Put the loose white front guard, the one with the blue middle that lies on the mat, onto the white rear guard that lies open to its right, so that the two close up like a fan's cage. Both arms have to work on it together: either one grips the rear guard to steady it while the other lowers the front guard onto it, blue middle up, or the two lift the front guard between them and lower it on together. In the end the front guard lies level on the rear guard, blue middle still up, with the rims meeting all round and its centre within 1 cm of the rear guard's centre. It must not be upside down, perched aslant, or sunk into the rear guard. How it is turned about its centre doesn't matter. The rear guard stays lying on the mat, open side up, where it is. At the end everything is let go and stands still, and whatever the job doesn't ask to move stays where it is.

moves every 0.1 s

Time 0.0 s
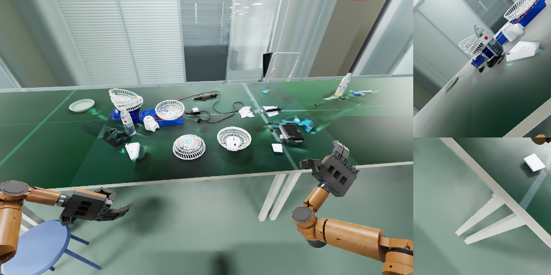C541 R630666390486572568401496484150e630636281 L374696365471542586596509528151e360640274 E500541

L503499502501501500500e500500501 B500500498
L512496507502504499500e501500505
L524491513504507499500e502499510
L535485519507510499500e503498513
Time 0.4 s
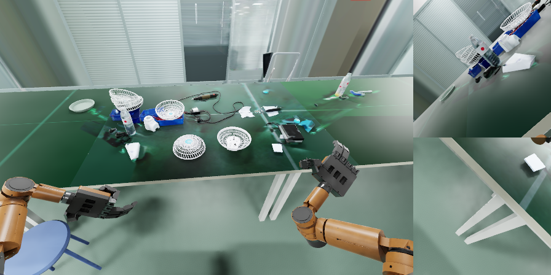C541 R630666390486572568401496484150e630636281 L379694368476539589597508523151e360639275 E500541

L547480523509514498500e503497518
L556475524511517498500e503496522
L562470522512519499500e504494524
L567465520513521499500e504492528
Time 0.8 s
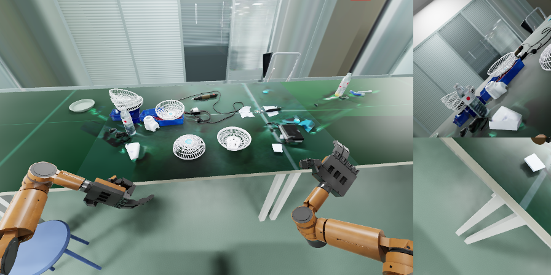C541 R630666390486572568401496484150e630636281 L407682378505522597600503494151e362637286 E500541

L571462516515523498500e504490530
L574459510517524499500e503488531
L571459502517525500500e502485531
L569460494517526501500e502482534
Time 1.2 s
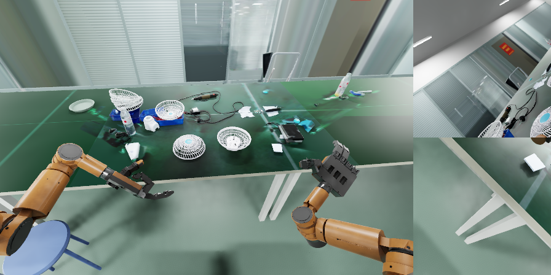C541 R630666390486572568401496484150e630636281 L438664381542497591591508459151e363631300 E500541

L563463487518526501500e501480533
L557466481518527502500e500477533
L548472477517527504500e499474533
L540477472517527504500e497472532
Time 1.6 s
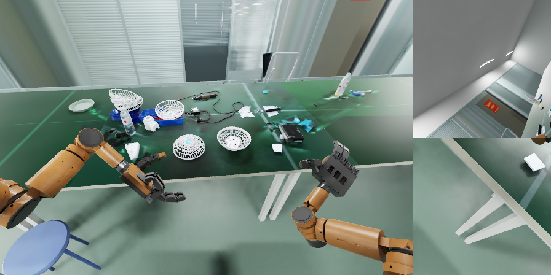C541 R630666390486572568401496484150e630636281 L462650371575477562566527430151e363621314 E500541

L529483471517525505500e495471529
L519490471517524506500e494469527
L509497472515524507500e493468525
L500501476513522508500e493467523
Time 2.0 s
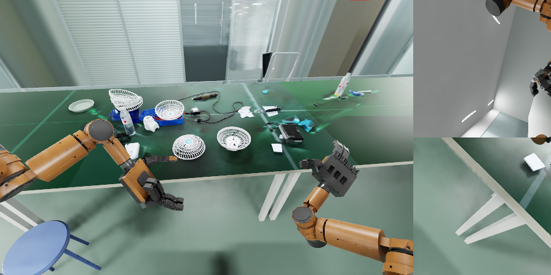C541 R630666390486572568401496484150e630636281 L469647360592474528537547420151e361609324 E500541

L493504480513520508500e491467520
L485507484512518508500e489467516
L479508488510516508500e489469513
L475510491509514509500e489470511
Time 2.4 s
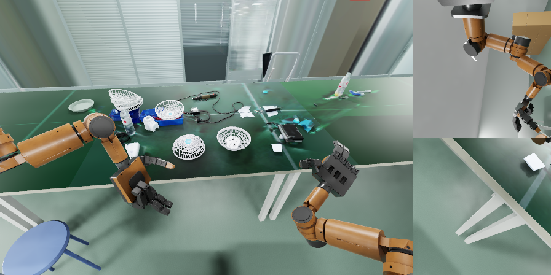C541 R630666390486572568401496484150e630636281 L462650351599485493505566425151e356593332 E500541

L474509495508512508500e490472509
L473508497507511507500e490474507
L474507499506509507500e491477505
L477506500505507506500e493481503
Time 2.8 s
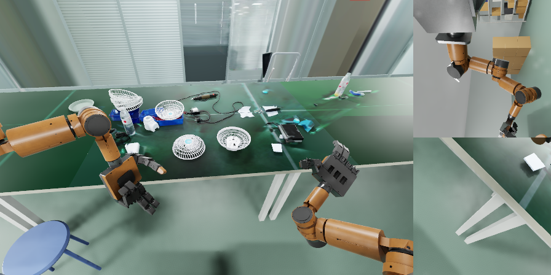C541 R630666390486572568401496484150e630636281 L451654350597497477486572432151e352583334 E500541

L481504501503505504500e494486502
L486503501502504503500e496490501
L492502501502502502500e498494501
L497501500e499498500
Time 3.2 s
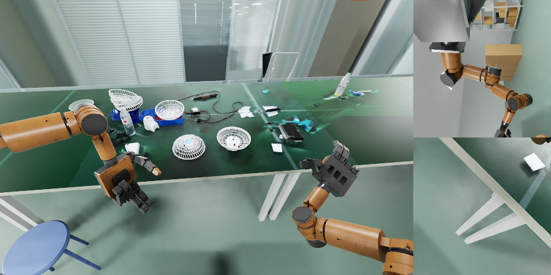C541 R630666390486572568401496484150e630636281 L446655350596502472480574435151e350579335 E500541

hold
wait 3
R499500500e499500500
R497501502501500503500e498500501
R493501503501501508500e496500503
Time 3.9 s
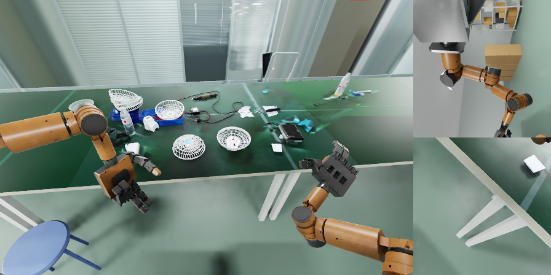C541 R630666390484571569401492485150e630635281 L446655350596502472480574436151e350579335 E500541

R489500504501501511500e495499504
R485500506502501513500e493499505
R481501507502501516500e491499506
R477501507502501519500e490498507
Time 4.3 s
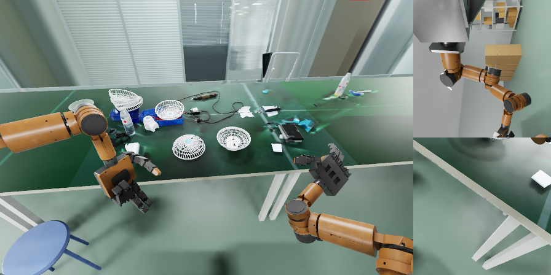C541 R623667393469564571406470486150e626635284 L446655350596502472480574436151e350579335 E500541

R473501507502501521500e489498508
R467501507502501524500e487497509
R462502506502502525500e485496510
R456502505501502527500e484496510
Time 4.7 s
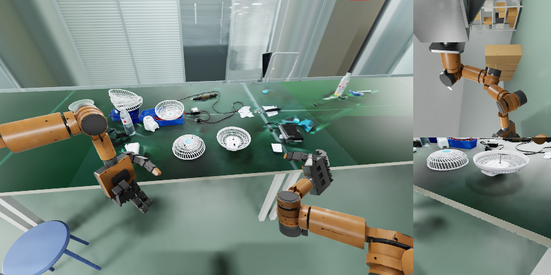C541 R608668395451546574423438487150e621633288 L446655350596502472480574436151e350579335 E500541

R451502503500501527500e485496509
R446502500499501528500e484495510
R442500497497500528500e484494510
R438499493496500528500e484494509
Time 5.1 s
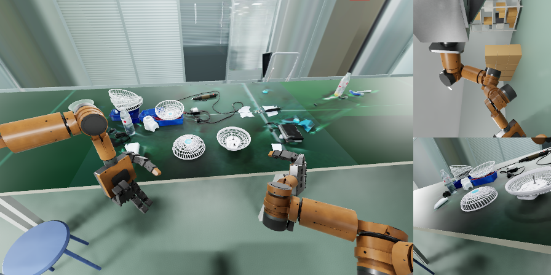C541 R587669395438526574452413490150e614631292 L446655350596502472480574436151e350579335 E500541

R433498488495500528500e483493510
R430497483493499527500e483492510
R430495479492499526500e483492509
R430493473491499524500e483491508
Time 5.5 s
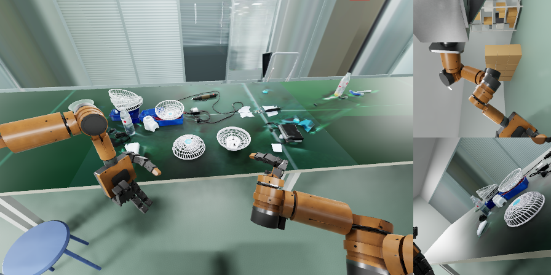C541 R553668386432503573497400502150e606627296 L445655350596502472480574436151e350579335 E500541

R430491467489497522500e483491508
R433489463489496520500e484491507
R436489458488496518500e484490507
R440488453487496516500e484490507
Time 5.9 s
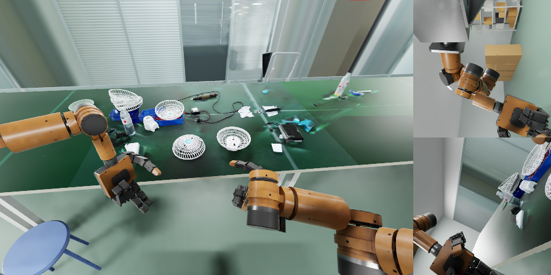C541 R525664368429495570527406521150e599623299 L445655350596502472480574436151e350579335 E500541

R447487452487496513500e485490506
R454488451488495511500e487491505
R459488450489494509500e488492504
R467489452489494507500e489492504
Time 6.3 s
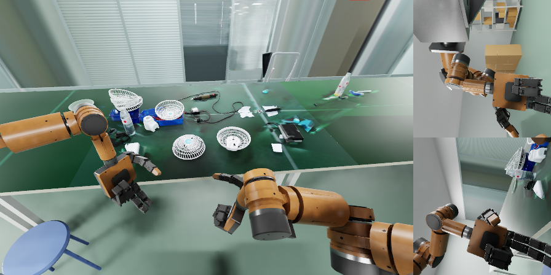C541 R507660349425496566538416538150e594620301 L445655350596502472480574436151e350579335 E500541

R472490455490495505500e490492503
R478492461492496503500e490493502
R484493466493496503500e493495502
R488494472494496502500e496496502
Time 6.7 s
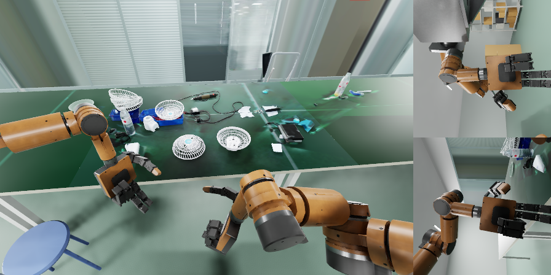C541 R496656330421501561540425553150e590616302 L445655350596502472480574436151e350579335 E500541

R493496481496498501500e496497501
R496497489e498499500
R498499496e499500500
hold
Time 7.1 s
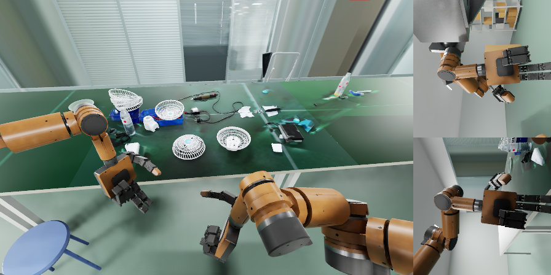C541 R495655326420502560540427555150e589616303 L445655350596502472480574436151e350579335 E500541

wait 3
B505500500
B510500500
B515500500
B519500500
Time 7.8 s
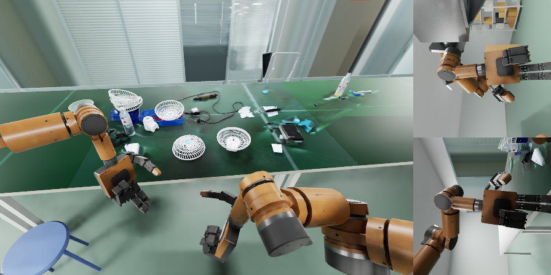C541 R495655326420502560540427555150e589615303 L445655350596502472480574436151e350579335 E500541

B521500500
B521499500
B521499500
B521499500
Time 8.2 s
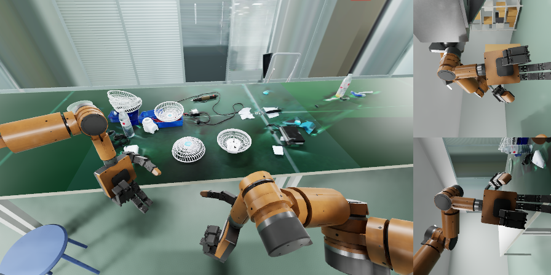C542 R497649327419502559539427556150e591610305 L447649351596502473481574435151e352573334 E500541

B522499500
B522499500
B522499500
B522499500
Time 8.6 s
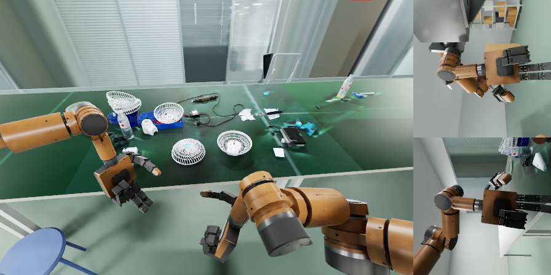C541 R496654329420502560540427555150e590614307 L446654353596502472480574435151e351578338 E500541

B522499500
B522499500
B522499500
B521499500
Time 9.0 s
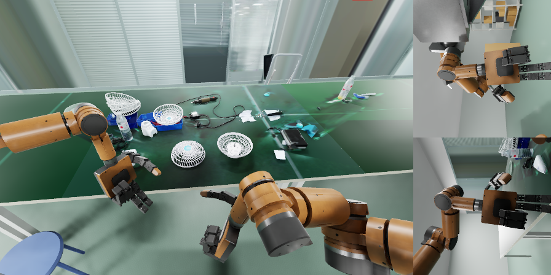C541 R498652330419502558539427556150e593612309 L449652353597502474481574435151e354576336 E500541

B521499500
B521499500
B521498500
B522498500
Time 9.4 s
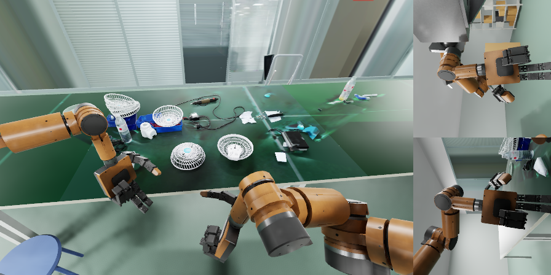C541 R493652329419502559539427556150e588612308 L443652353596502473481574435151e348576337 E500541

B522498500
B522498500
B522499500
B522499500
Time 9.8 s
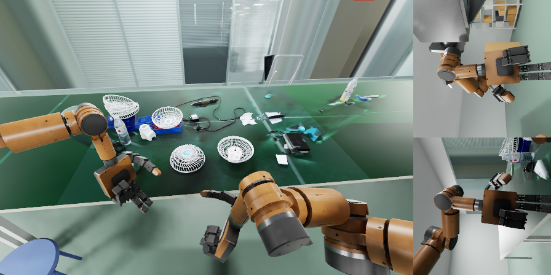C541 R496657332420502560540427555150e590617309 L446657356596502472480574436151e351580341 E500541

B522499500
B522499500
B522499500
B521499500
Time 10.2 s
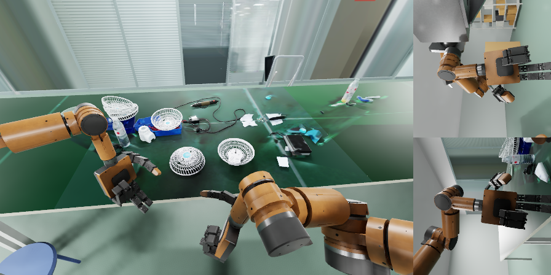C541 R498648328419502559539427556150e593609306 L449648351596502473481574435151e354572335 E500541

B521498500
B521498500
B521498500
B522498500
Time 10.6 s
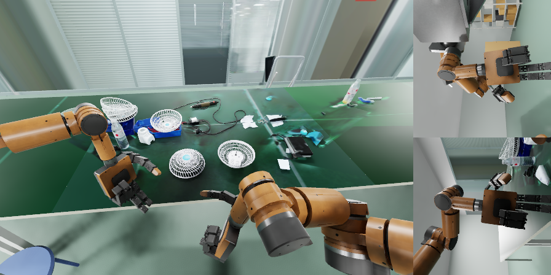C541 R496653327419502559539427556150e591614305 L446653351596502473481574435151e351577335 E500541

B522499500
B522499500
B522499500
B522499500
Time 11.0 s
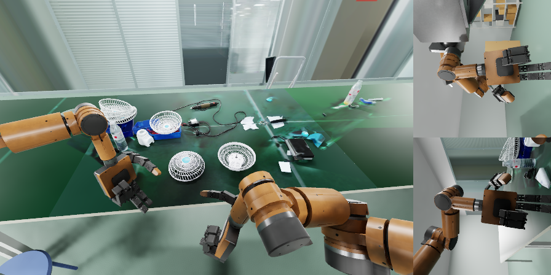C541 R496654327420502560540427555150e590615304 L447654351596502472480574436151e351578336 E500541

B522499500
B522498500
B522498500
B521498500
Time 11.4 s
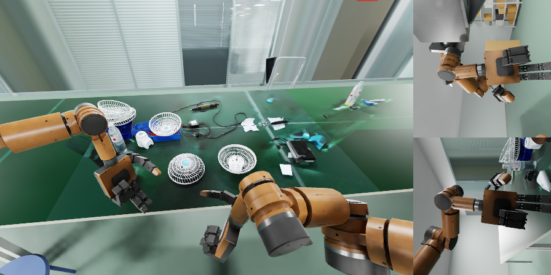C541 R497656332419502559539427556150e591616311 L447656356596502474481574435151e352579339 E500541

B521499500
B521499500
B522499500
B522499500
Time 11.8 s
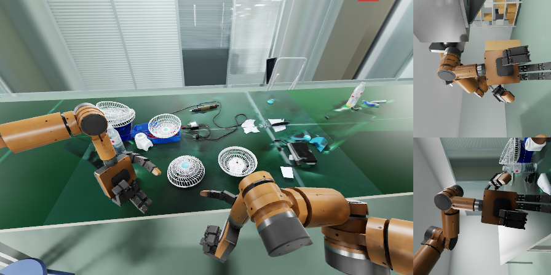C541 R493653329420502559539427555150e587614306 L443653353596502473480574435151e348577337 E500541

B522499500
B522498500
B522498500
B522498500
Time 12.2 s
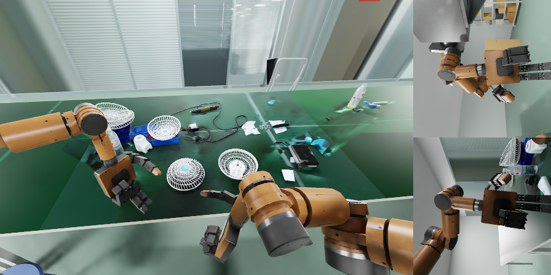C541 R495653328419502559539427556150e590614307 L445653352596502473481574435151e350577336 E500541

B522498500
B521499500
B521499500
B521499500
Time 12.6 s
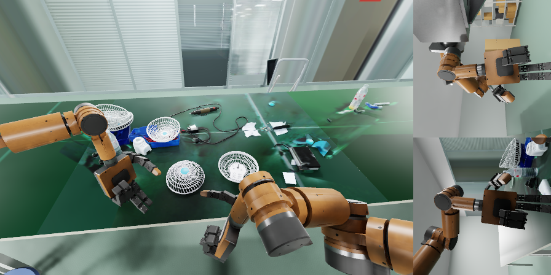C541 R495652329419502558539427556150e590613308 L445652352597502474481574435151e350576335 E500541

B521499500
B522499500
B522499500
B522498500
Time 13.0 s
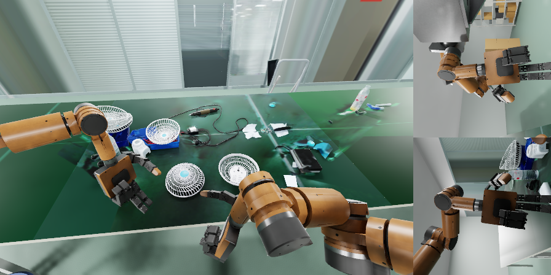C541 R494657329419502559539427556150e588618307 L444657353596502473481574435151e349581337 E500541

B522498500
B522498500
B522498500
B522499500
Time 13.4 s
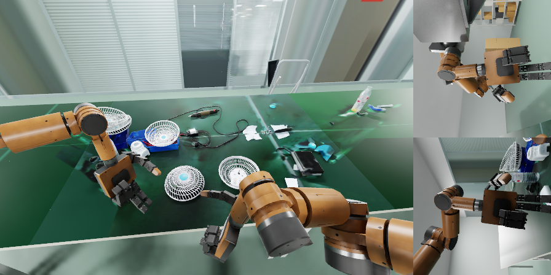C541 R495653329420502560540427555150e589613305 L446653353596502471480574436151e351577339 E500541

B522499500
B521499500
B521499500
B521499500
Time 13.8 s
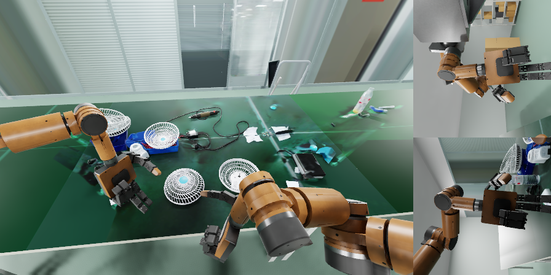C541 R497653329421502561540427555150e592613305 L448652354596502471479574436151e353576340 E500541

B521499500
B522498500
B522498500
B522498500
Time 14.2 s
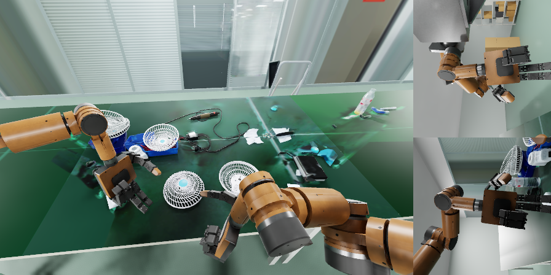C541 R497651328420502559539427555150e592612306 L448651352596502473480574435151e352575337 E500541

B522498500
B522499500
B522499500
B522499500
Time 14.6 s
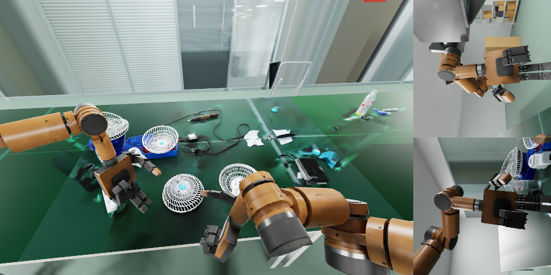C541 R496655332419502558539427556150e591616311 L447655355597502474481574435151e352579338 E500541

B522499500
B521499500
B521498500
B521498500
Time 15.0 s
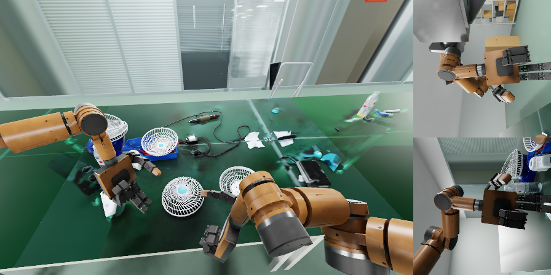C541 R497650330419502558538427556150e592610310 L447650353597502474482574435151e352574336 E500541

B522498500
B522498500
B522499500
B522499500
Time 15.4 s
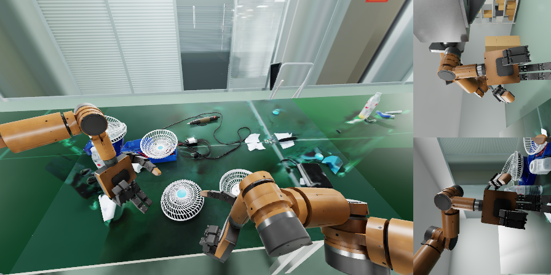C540 R496651330420502560540427555150e590611307 L447651355596502472480574436151e351575340 E500541

B522499500
B522499500
B522499500
B521499500
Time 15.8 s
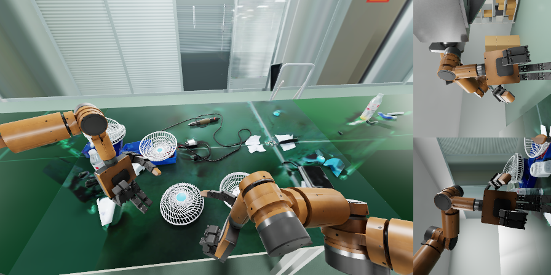C541 R496653329420502560540427555150e591613307 L447653353596502472480574435151e351577338 E500541

B521498500
B521498500
B521498500
B522498500
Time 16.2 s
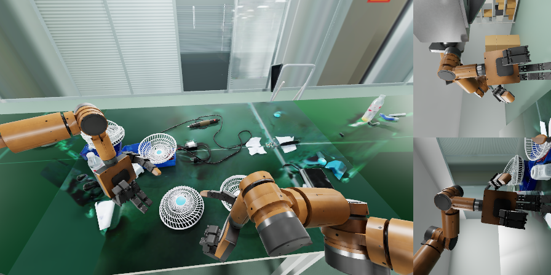C541 R496653331420502559539427555150e590614309 L446653355596502473480574435151e351577340 E500541

B522499500
B522499500
B522499500
B522499500
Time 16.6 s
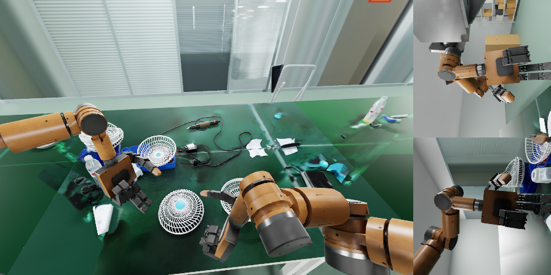C541 R494652328420502560540427555150e589613305 L445652352596502472480574436151e350576337 E500541

B522499500
B522499500
B522498500
B521498500
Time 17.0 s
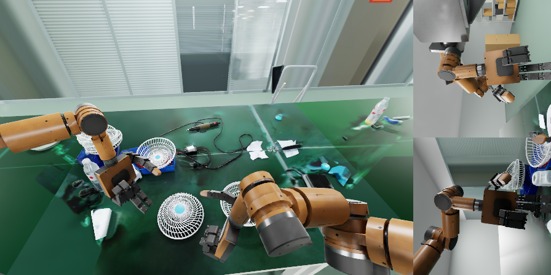C541 R496653328420502559539427555150e591613305 L447653351596502473480574435151e351576336 E500541

B521498500
B521498500
B521499500
B522499500
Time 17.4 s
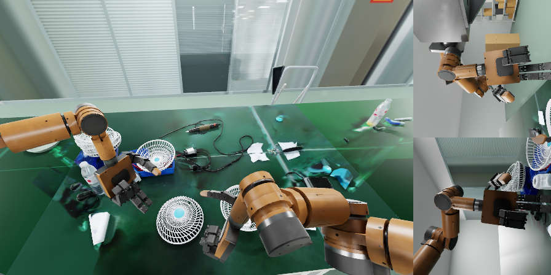C541 R498650328419502559539427556150e592611306 L448650351596502473481574435151e353574335 E500541

B522499500
B522499500
B522499500
B522498500
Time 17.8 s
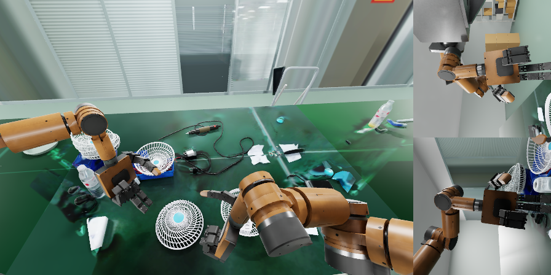C541 R497655330419502559539427556150e592615309 L447655353596502474481574435151e352578337 E500541

B522498500
B522498500
B522499500
B522499500
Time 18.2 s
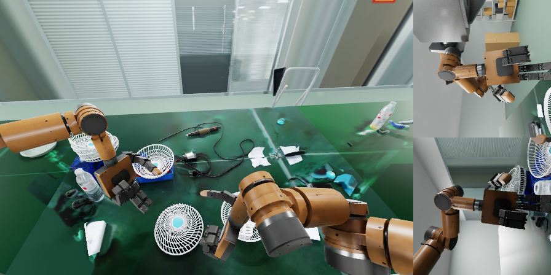C540 R495651328419502558539427556150e590611307 L446651351597502474481574435151e351575334 E500541

B516499500
B511499500
B507499500
hold
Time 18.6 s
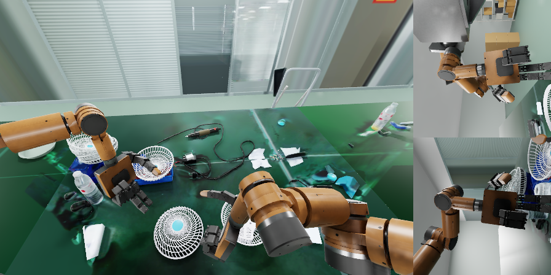C541 R498652329419502558539427556150e593612307 L448652352597502474481574435151e353576335 E500541

hold
hold
E500594
E500594
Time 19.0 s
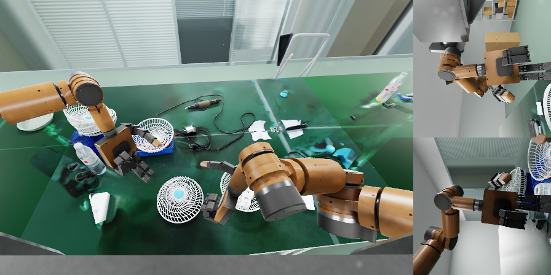C550 R498645326419502559539427556150e592606304 L448645350596502473480574435151e353569334 E500551

E500550
E500511
hold
hold
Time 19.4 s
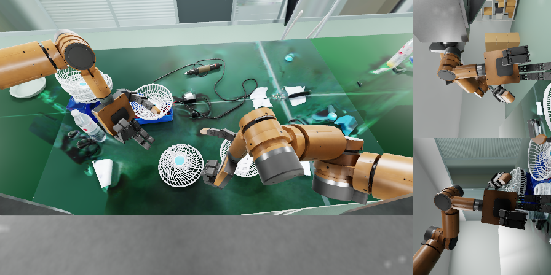C560 R491649324419502559539427556150e586609303 L441649348596502473481574435151e347573332 E500560

R501506501 L503505500
R502511502 L505511500
R502512502e509496512 L506512499
R501513501e509493516 L504513499
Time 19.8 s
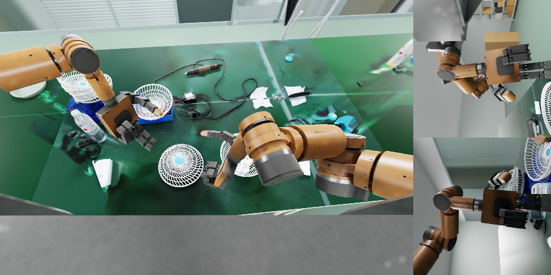C560 R491653325419502559540427556150e588609305 L443653348596502473481574435151e348575332 E500560

R502513502 L502514499e504514497
R502514501 L502514499e503515496
R501514501 L502513499
R501513501e505494511 L501512500
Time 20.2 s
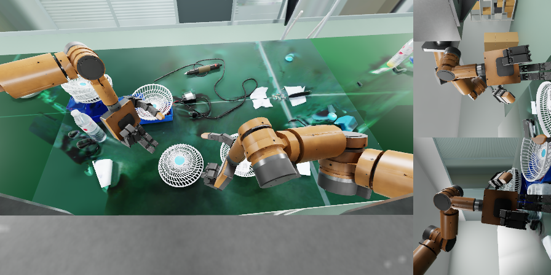C560 R492659325419502559539427556150e590609306 L444659348596502473481574435151e350580331 E500560

R500512500e505492513 L501512500
R501511502 L501511499
R501510500 L500510499
R500509500 L500510500
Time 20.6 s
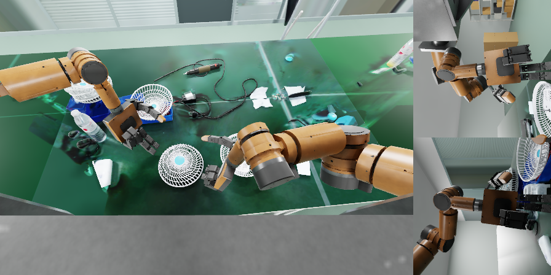C560 R492663325419502559539427556150e591608308 L444663348596502473481574435151e351582330 E500560

R500509500e502496507 L500509500
R501508500e502494508 L500507499
R501506502 L500506499
R500506500 L500506500
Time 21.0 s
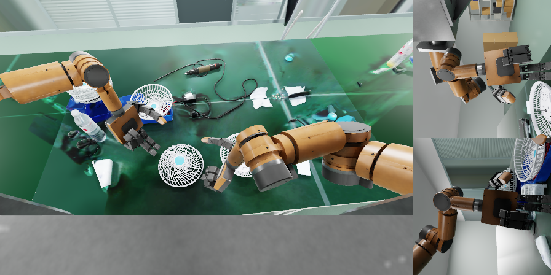C560 R492666325419502559539427556150e592607310 L444666348596502473481574435151e351584330 E500560

R500506500 L500506500
R500505500 L501505500
R500504500e501496505 L501505500
R500504500e501495506 L500504499
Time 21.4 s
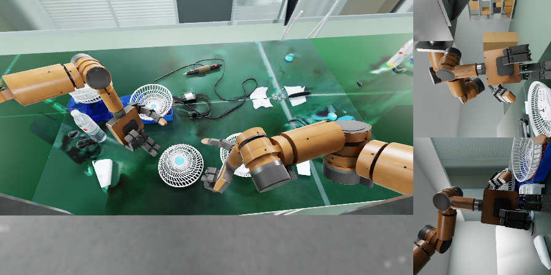C560 R492668325419502559539427556150e592606310 L444668348596502473481574435151e352585329 E500560

R500504501 L500504499
R500504500 L500504500
R501503500 L500503500
R500503500 L500502500
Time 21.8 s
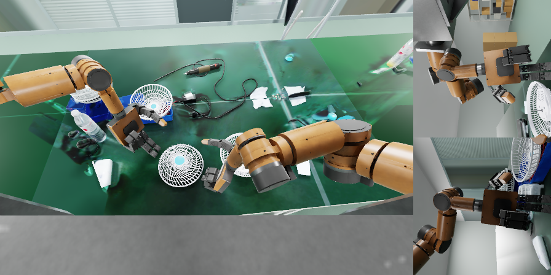C560 R492670325419502559539427556150e592606311 L444670348596502473481574435151e352585329 E500560

R500503500 L500503500
R500502500e501497504 L500503500
R500502500e501496505 L501502500
R500502501 L501502500
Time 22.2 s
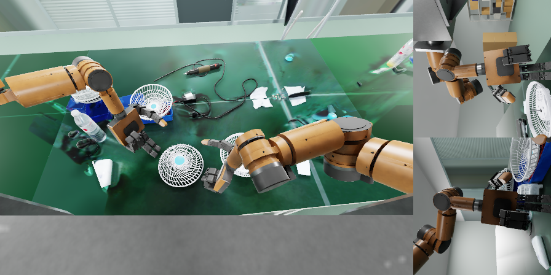C560 R492671325419502559539427556150e592605312 L444671348596502473481574435151e353586329 E500560

R500503500 L500502500
R500503500 L500503500
R500502500 L500503500
R501502500 L500502499
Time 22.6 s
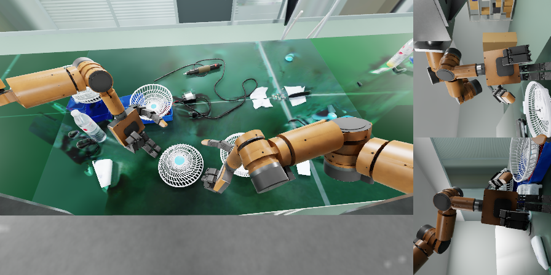C560 R492671325419502559539427556150e592605312 L444671348596502473481574435151e353586329 E500560

R501503500 L500502499
R500503500 L500502500
hold
hold
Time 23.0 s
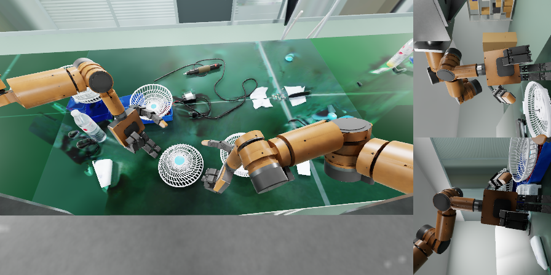C560 R492672325419502559539427556150e591605311 L444672348596502473481574435151e353587329 E500560

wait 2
R495500502 L506500497
R489500505 L511500495
R488499506 L512500494
R489497505 L511498494
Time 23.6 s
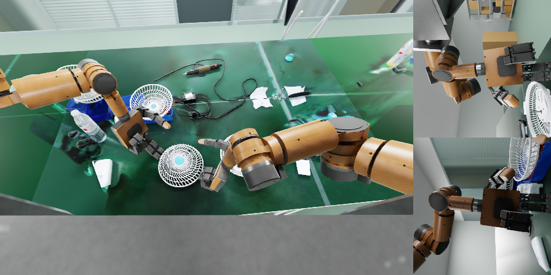C560 R488672327419502559539427556150e588604311 L448672346596502473481574435151e355587329 E500560

R489494505 L511495494
R489493506 L511493495
R488493506 L511493495
R489494505 L511494495
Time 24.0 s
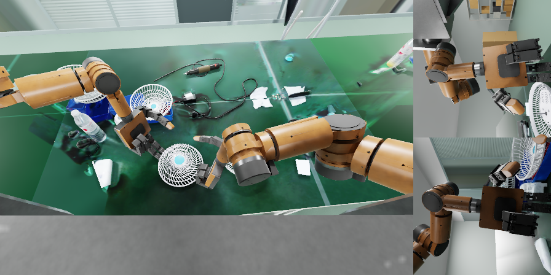C560 R483670329419502559539427556150e583600310 L453669344596502474481574435151e358587330 E500560

R490492504 L510493495
R491490504 L509491495
R492489504 L508489496
R494488503 L506487497
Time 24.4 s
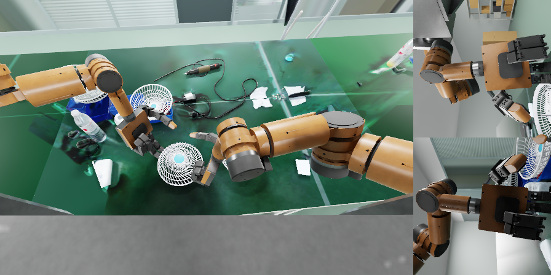C560 R480666331419502559539427556150e580598310 L456666342596502474481574435151e359586331 E500560

R497486502 L504486498
R499486501 L502486500
R499486500 L501486500
R499485500 L501486500
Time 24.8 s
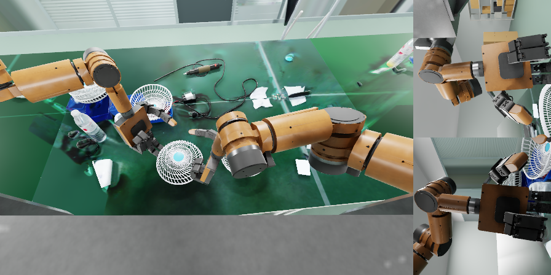C560 R479660331419502559539427556150e579595312 L457660342596502473480574435151e359583332 E500560

R498485501 L501486500
R498486501 L501486500
R499488500 L501488500
R499494500 L501494500e499504499
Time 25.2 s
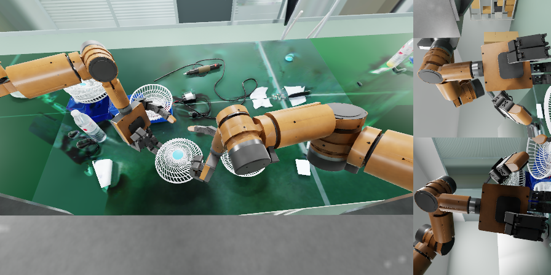C560 R479655331419502559539427556150e579593313 L457655342596502473480574435151e359581333 E500560

L501498500e500506498
hold
hold
hold
R500494501 L501494499
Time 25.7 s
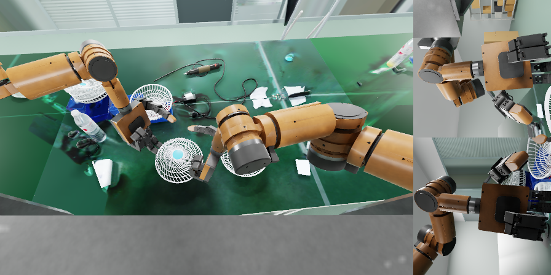C560 R479654331419502559539427556150e579593314 L457654342596502473481574435151e358582332 E500560

R501488501 L501488499
R500485501500499500500 L502485500
R500486500 L502486500
R503487501 L503487500500499499500
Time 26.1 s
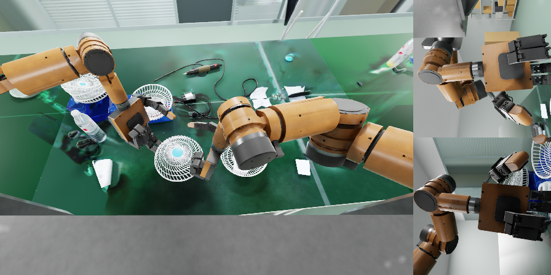C560 R480648331419502558538427556150e579591315 L457648342596502474481574435151e359580333 E500560

R505488502500498501500e506504502 L506488500e503504500
R505488502e506505502 L506488500500499500500e505505500
R508492501500498500500 L509491500499498500500
R511493502 L511493500500497499500
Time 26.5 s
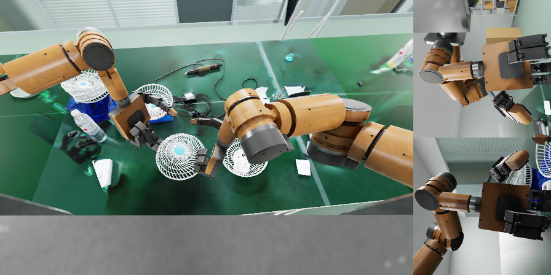C560 R483644332417502556537427557150e582592317 L460644342597502477483573434151e361580333 E500560

R511493503500498501500 L511493500
R511496503500497501500 L511495499500498500500
R513499503500497500500 L512498500500497500500
R513499503500497500500e513511501 L513499499500498499500e511511497
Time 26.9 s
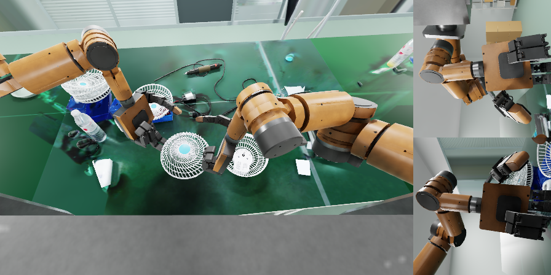C560 R489642333415501552534427559150e588593320 L465643342598502481486574434151e364581334 E500560

R513499504500497501500e513512499 L513499499499497499500e511512497
R513500502500497501500 L513499499499497499500
R514500503500497500500 L513499500500497500500
R513500503500497500500 L513499500500497500500
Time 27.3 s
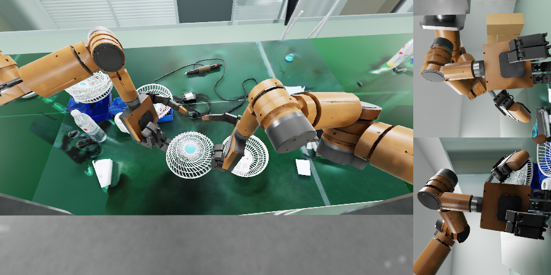C560 R494642334412501547532427560150e594597321 L470642343599501486490573433151e369584333 E500560

R512500504500498500500 L512498499500498499500
R513500503500497500500 L512499499500498499500
R513499503500497501500e513510498 L513500499500497500500e511508497
R514500504500498501500e512512496 L513499499500497500500e512509496
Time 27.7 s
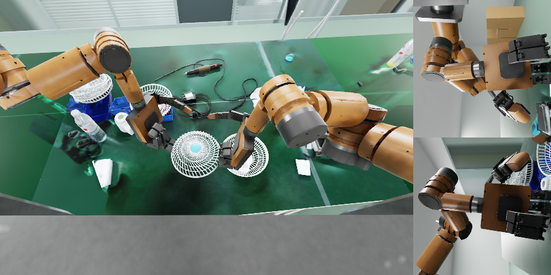C560 R500642336410501544529427562150e600599322 L475642343600501491493573433151e373586332 E500560

R513500503500497500500 L513499499500497499500
R513500503500497500500 L513499500500497499500
R513500503500497501500 L513499499500497499500
R514500503500497500500 L513499499500497499500
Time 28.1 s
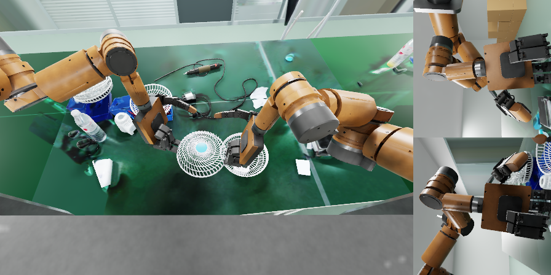C560 R506642337408500539526427563150e606601322 L481642343600500496497574432151e378587331 E500560

R513500503500498500500e510509496 L512500499
R512500503500497501500e509511494 L512500499500498500500
R513501502499497501500 L513499499500497500500
R513500503500498500500 L514499499500497499500e513507495
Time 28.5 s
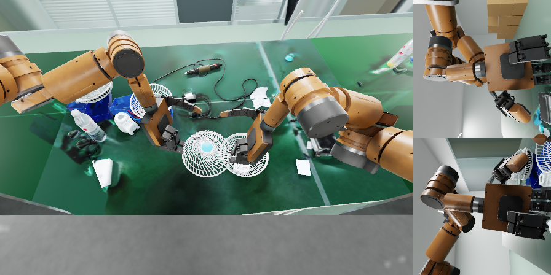C560 R511642338406500535524427564150e610604321 L485642343600500499499573432151e382587331 E500560

R513500503500497500500 L513499500500497499500e513508494
R513500503500497500500 L513499499499497500500
R514500504500497500500e510508495 L514499499500497500500
R513500503500497501500e510509494 L514499499500497499500
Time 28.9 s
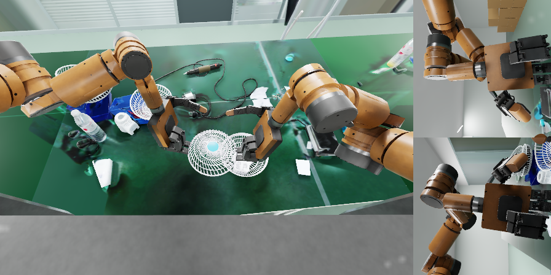C560 R518642339405500530520427565150e616605321 L491642343600500505504573432151e388589329 E500560

R512500502500498501500 L512500499500497499500
R513500503500497500500 L513499499500497499500
R513500503500497500500 L513499498500498500500
R513500504500497500500 L514499499500498500500
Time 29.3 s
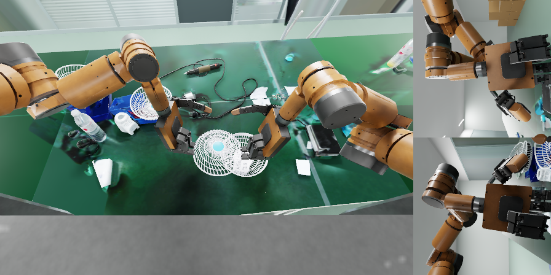C560 R523642340403500525518427566150e621606321 L497642343600500510507573432151e393589327 E500560

R513500503500497500500e510505496 L514499499500497499500e513505493
R514500503500497501500e510506495 L513499499500497499500e513506493
R513500503500497501500 L513500498500497500500
R513500504500498500500 L514499499500497500500
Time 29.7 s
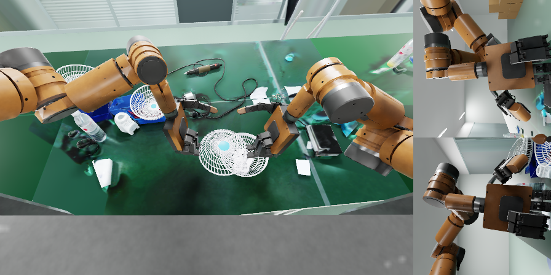C560 R529642342402499520515427567150e626607320 L502642342599499515511573433151e398590325 E500560

R513500503500497500500 L513499499500497499500
R513500503500497500500 L513499499500497499500
R513500503500498501500 L514500499500497499500
R513500503500497501500 L514499499500497499500
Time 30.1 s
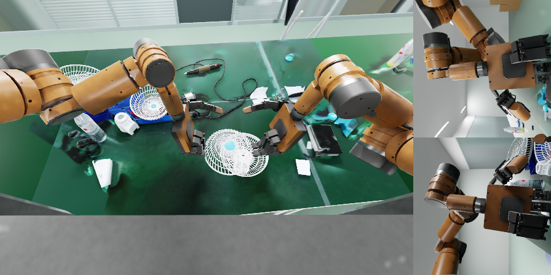C560 R535642343401499516512427567150e632606319 L507642342598498520515573434151e403590323 E500560

R513500503500497500500 L514499498500497500500
R513500503500497500500e507503496 L514499499500497500500
R513500503500497500500e507504496 L514499499500498499500
R512500503500498501500 L513499499500497499500
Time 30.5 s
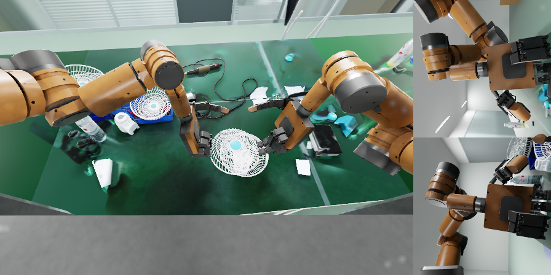C560 R541642344401498511509427568150e635607319 L513642342597498525518573434151e409588320 E500560

R512500503500497501500 L512499499e513501492
R507500502 L508499499500499500500
R506499502500499500500 L507500498499498500500
R508500501 L509499499500498499500
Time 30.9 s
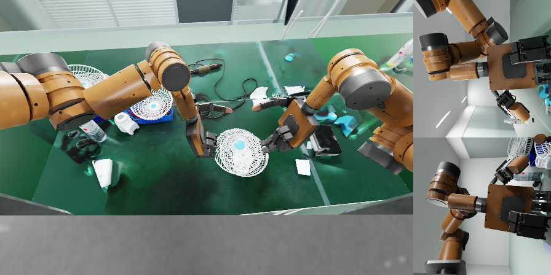C560 R544642345400498508507427568150e639606318 L517642342596498528520573435151e413588318 E500560

R508500502500498500500 L509499499
R507500501 L508499499500499500500
R506500502500499500500e501503497 L508499500500498500500
R506500501500498500500e500504497 L507499499
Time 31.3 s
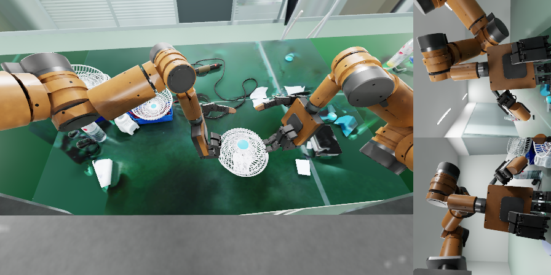C560 R547642346400498505505427568150e641606318 L520642342595498530522573435151e415587316 E500560

R505500501 L506499499500499500500
R504500501 L506499500
R504500501500499501500 L505499500500499499500
R504500501 L505499499
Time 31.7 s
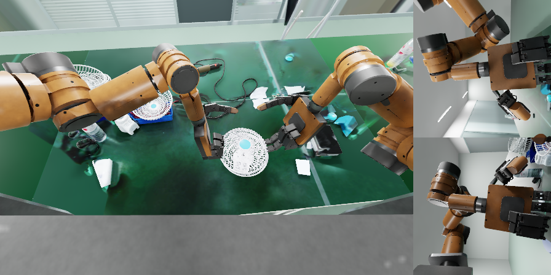C560 R549642346400498504504427568150e642606317 L522642342595498532523573436151e417586315 E500560

R503500501500499500500 L504500499500499500500
R502499500 L504499500
R503499500 L504499500
R502500501500499500500 L503499500
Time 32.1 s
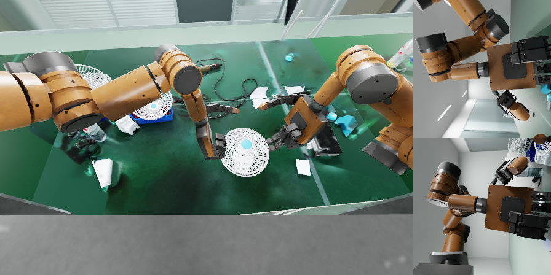C560 R551642346400498502503427568150e643606317 L523642342595498533524573436151e419585314 E500560

R502500501 L503499499500499499500
R502500500 L503499499
R502500500 L503500499
R502500500499499500500 L503500500
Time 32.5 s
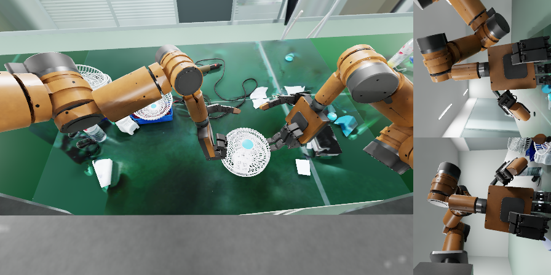C560 R552642346400498502503427569150e644606317 L524642342594497533525573436151e420585314 E500560

R502500500e497504498 L503499500500499500500
R501500501e497505497 L503499500
R501500500500499501500 L503500500
R502500500 L503499500
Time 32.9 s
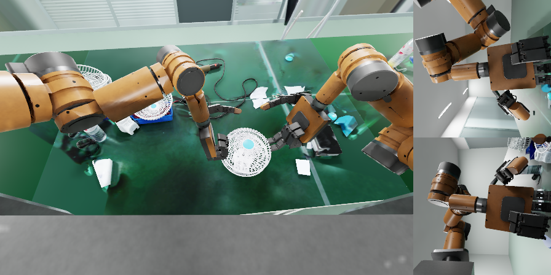C560 R553642347400498500502428569150e643607316 L525642342594498534525573436151e421584313 E500560

R502500501 L503499500
L503499500e504503495
L502499499e503504496
L502499499
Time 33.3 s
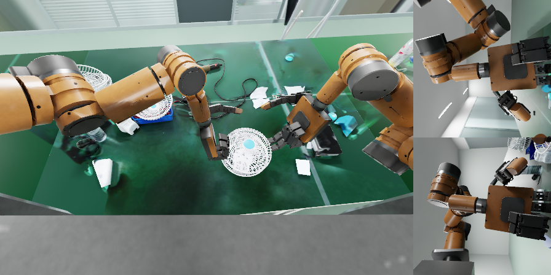C560 R554642347400498500502428569150e644606316 L526642342594498534525573436151e422585312 E500560

hold
hold
hold
R499504500 L500504500
R499508500 L500508500
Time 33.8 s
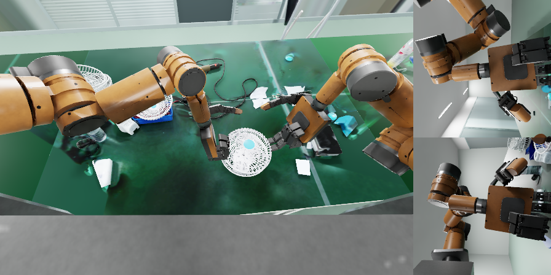C560 R553643347400497500502427569150e644607316 L526643342594498534525573436151e422585312 E500560

R499508499 L499508500
R499507499 L499507500
R498507500 L499507500
R498507500 L499506500
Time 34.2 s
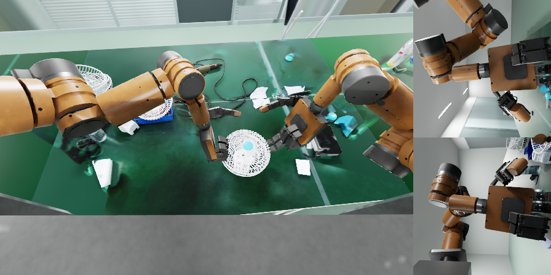C560 R553646347400497500502427569150e644608315 L525646342594497534525573436151e421586312 E500560

R499506499 L500505500
R499505499 L500505500
R499505500 L500505500
R499503500 L500503500
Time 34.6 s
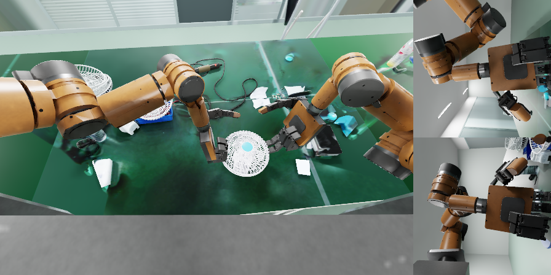C560 R553648347400497500502428569150e644608314 L525648342594498534525573436151e421587311 E500560

R499502499 L500502500
R500503500 L501503500
R500503500 L501503500
R499503499 L501502500
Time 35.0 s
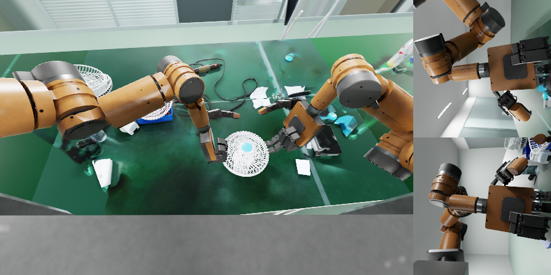C560 R553650347400497500502428569150e644609314 L525650342594498534525573436151e421588311 E500560

R499502499 L500502500
R500502500 L500502499
R500502500 L501502500
R500503500e496505497 L501502500
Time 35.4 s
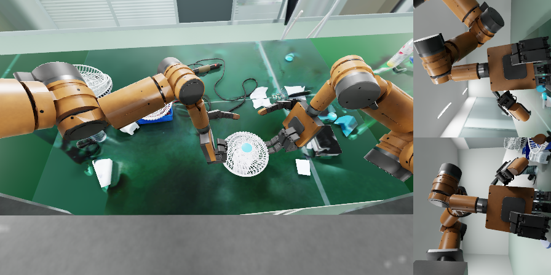C560 R553651347400498500502427569150e644609313 L525651342594498534525573436151e421588311 E500560

R499503500e496505497 L501501500
R499502499 L500502500
R500501499
R499502500 L501501500
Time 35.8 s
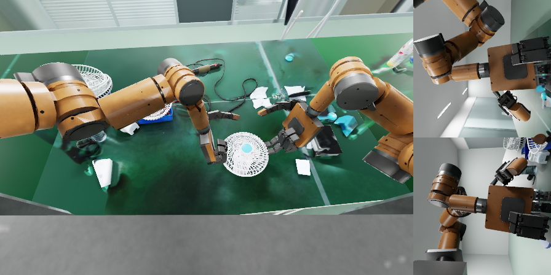C560 R553651347400498500502428569150e643610312 L525652342594498534525573436151e421588311 E500560

R499502500 L501502500
R499502500 L501502500
R499502500 L501502500
R500502499
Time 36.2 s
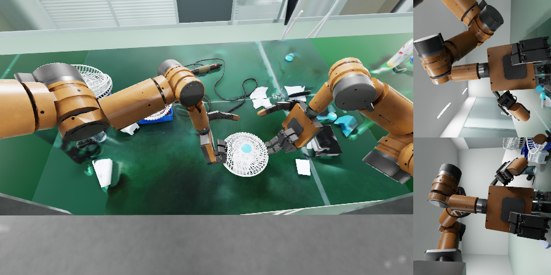C560 R553652347400498500502428569150e643610312 L525653342594498534525573436151e421588310 E500560

hold
hold
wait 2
R505502501 L495502499
R510504502 L490504498
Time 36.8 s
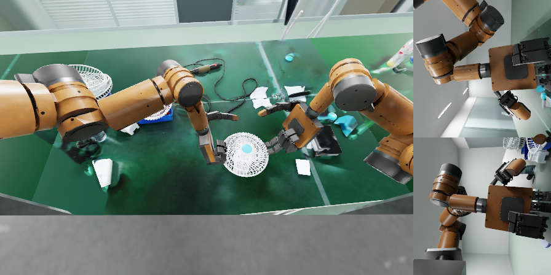C560 R554653347400497500502427569150e644610312 L524652342594497534525573436151e420589311 E500560

R512505502 L487506498
R513506502 L487506498
R513506502 L487506498
R512505502 L487506498
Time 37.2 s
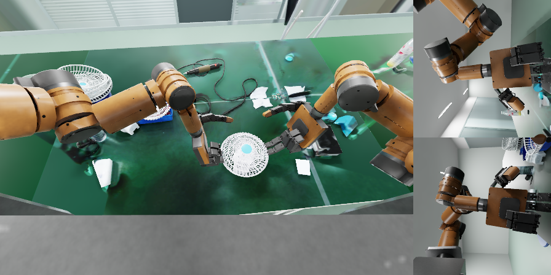C560 R559655348400497500502427569150e649610310 L518655340594497534526573436151e413595312 E500560

R512503503 L487504498
R513501503 L487502498
R513499502 L487499498e485502509
R513497502 L487497498e485500510
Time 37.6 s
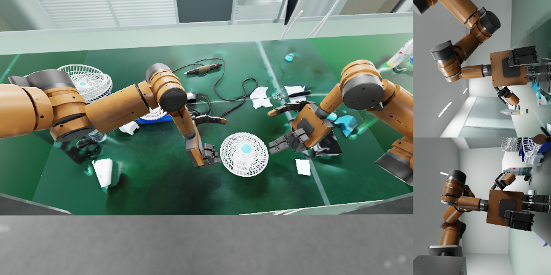C560 R565655349400497500502428569150e652609309 L513655339594497534526573436151e408597315 E500560

R510493502 L490493499
R508490502 L492491499
R505487502 L495488500
R502487501 L498487500
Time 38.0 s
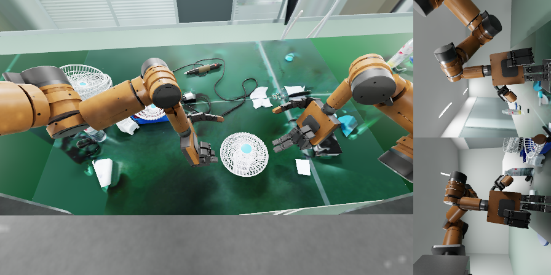C560 R568651350400497500502428569150e654608309 L510650339594497534525573436151e405597317 E500560

R501487501 L499487500
R501486501 L498487501
R501486501 L498486501
R501487501 L499486500
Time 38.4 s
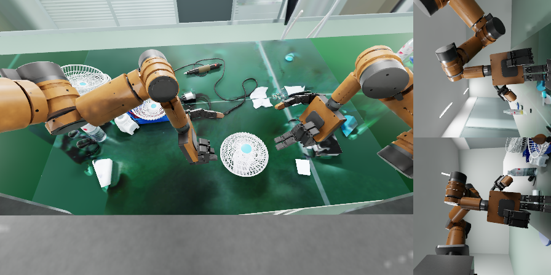C560 R568645350400497500502428569150e654606311 L509644339594497534525573436151e404595318 E500560

R502486501 L499486500
R502487500 L498488500
R501492500 L499492500
R500496501 L500496501
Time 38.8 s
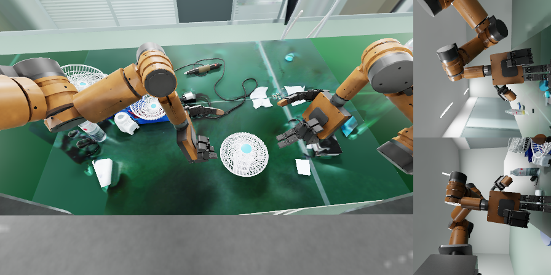C560 R569640350400497500502428569150e654605313 L509640338594497534525573436151e404593320 E500560

hold
hold
hold
hold
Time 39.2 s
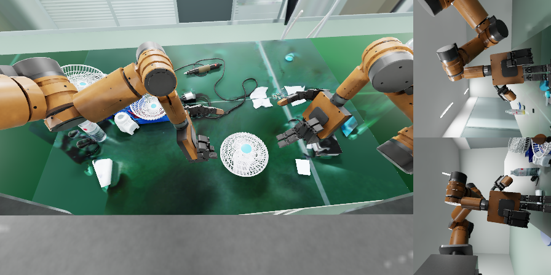C560 R569640350400497500502428569150e654604313 L509640339594497534525573436151e405593320 E500560

hold
hold
hold
hold
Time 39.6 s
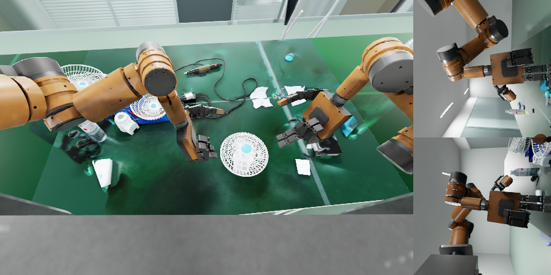C560 R569640350400497500502428569150e654604313 L509640339594497534525573436151e405593320 E500560

hold
hold
hold
hold
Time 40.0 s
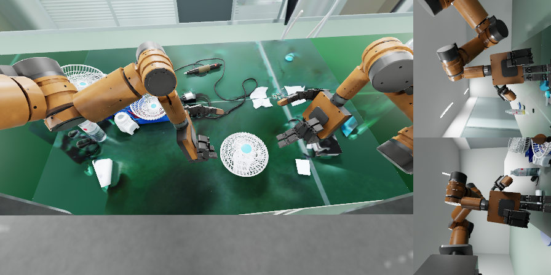C560 R569640350400497500502428569150e654604313 L509640339594497534525573436151e405593320 E500560

done
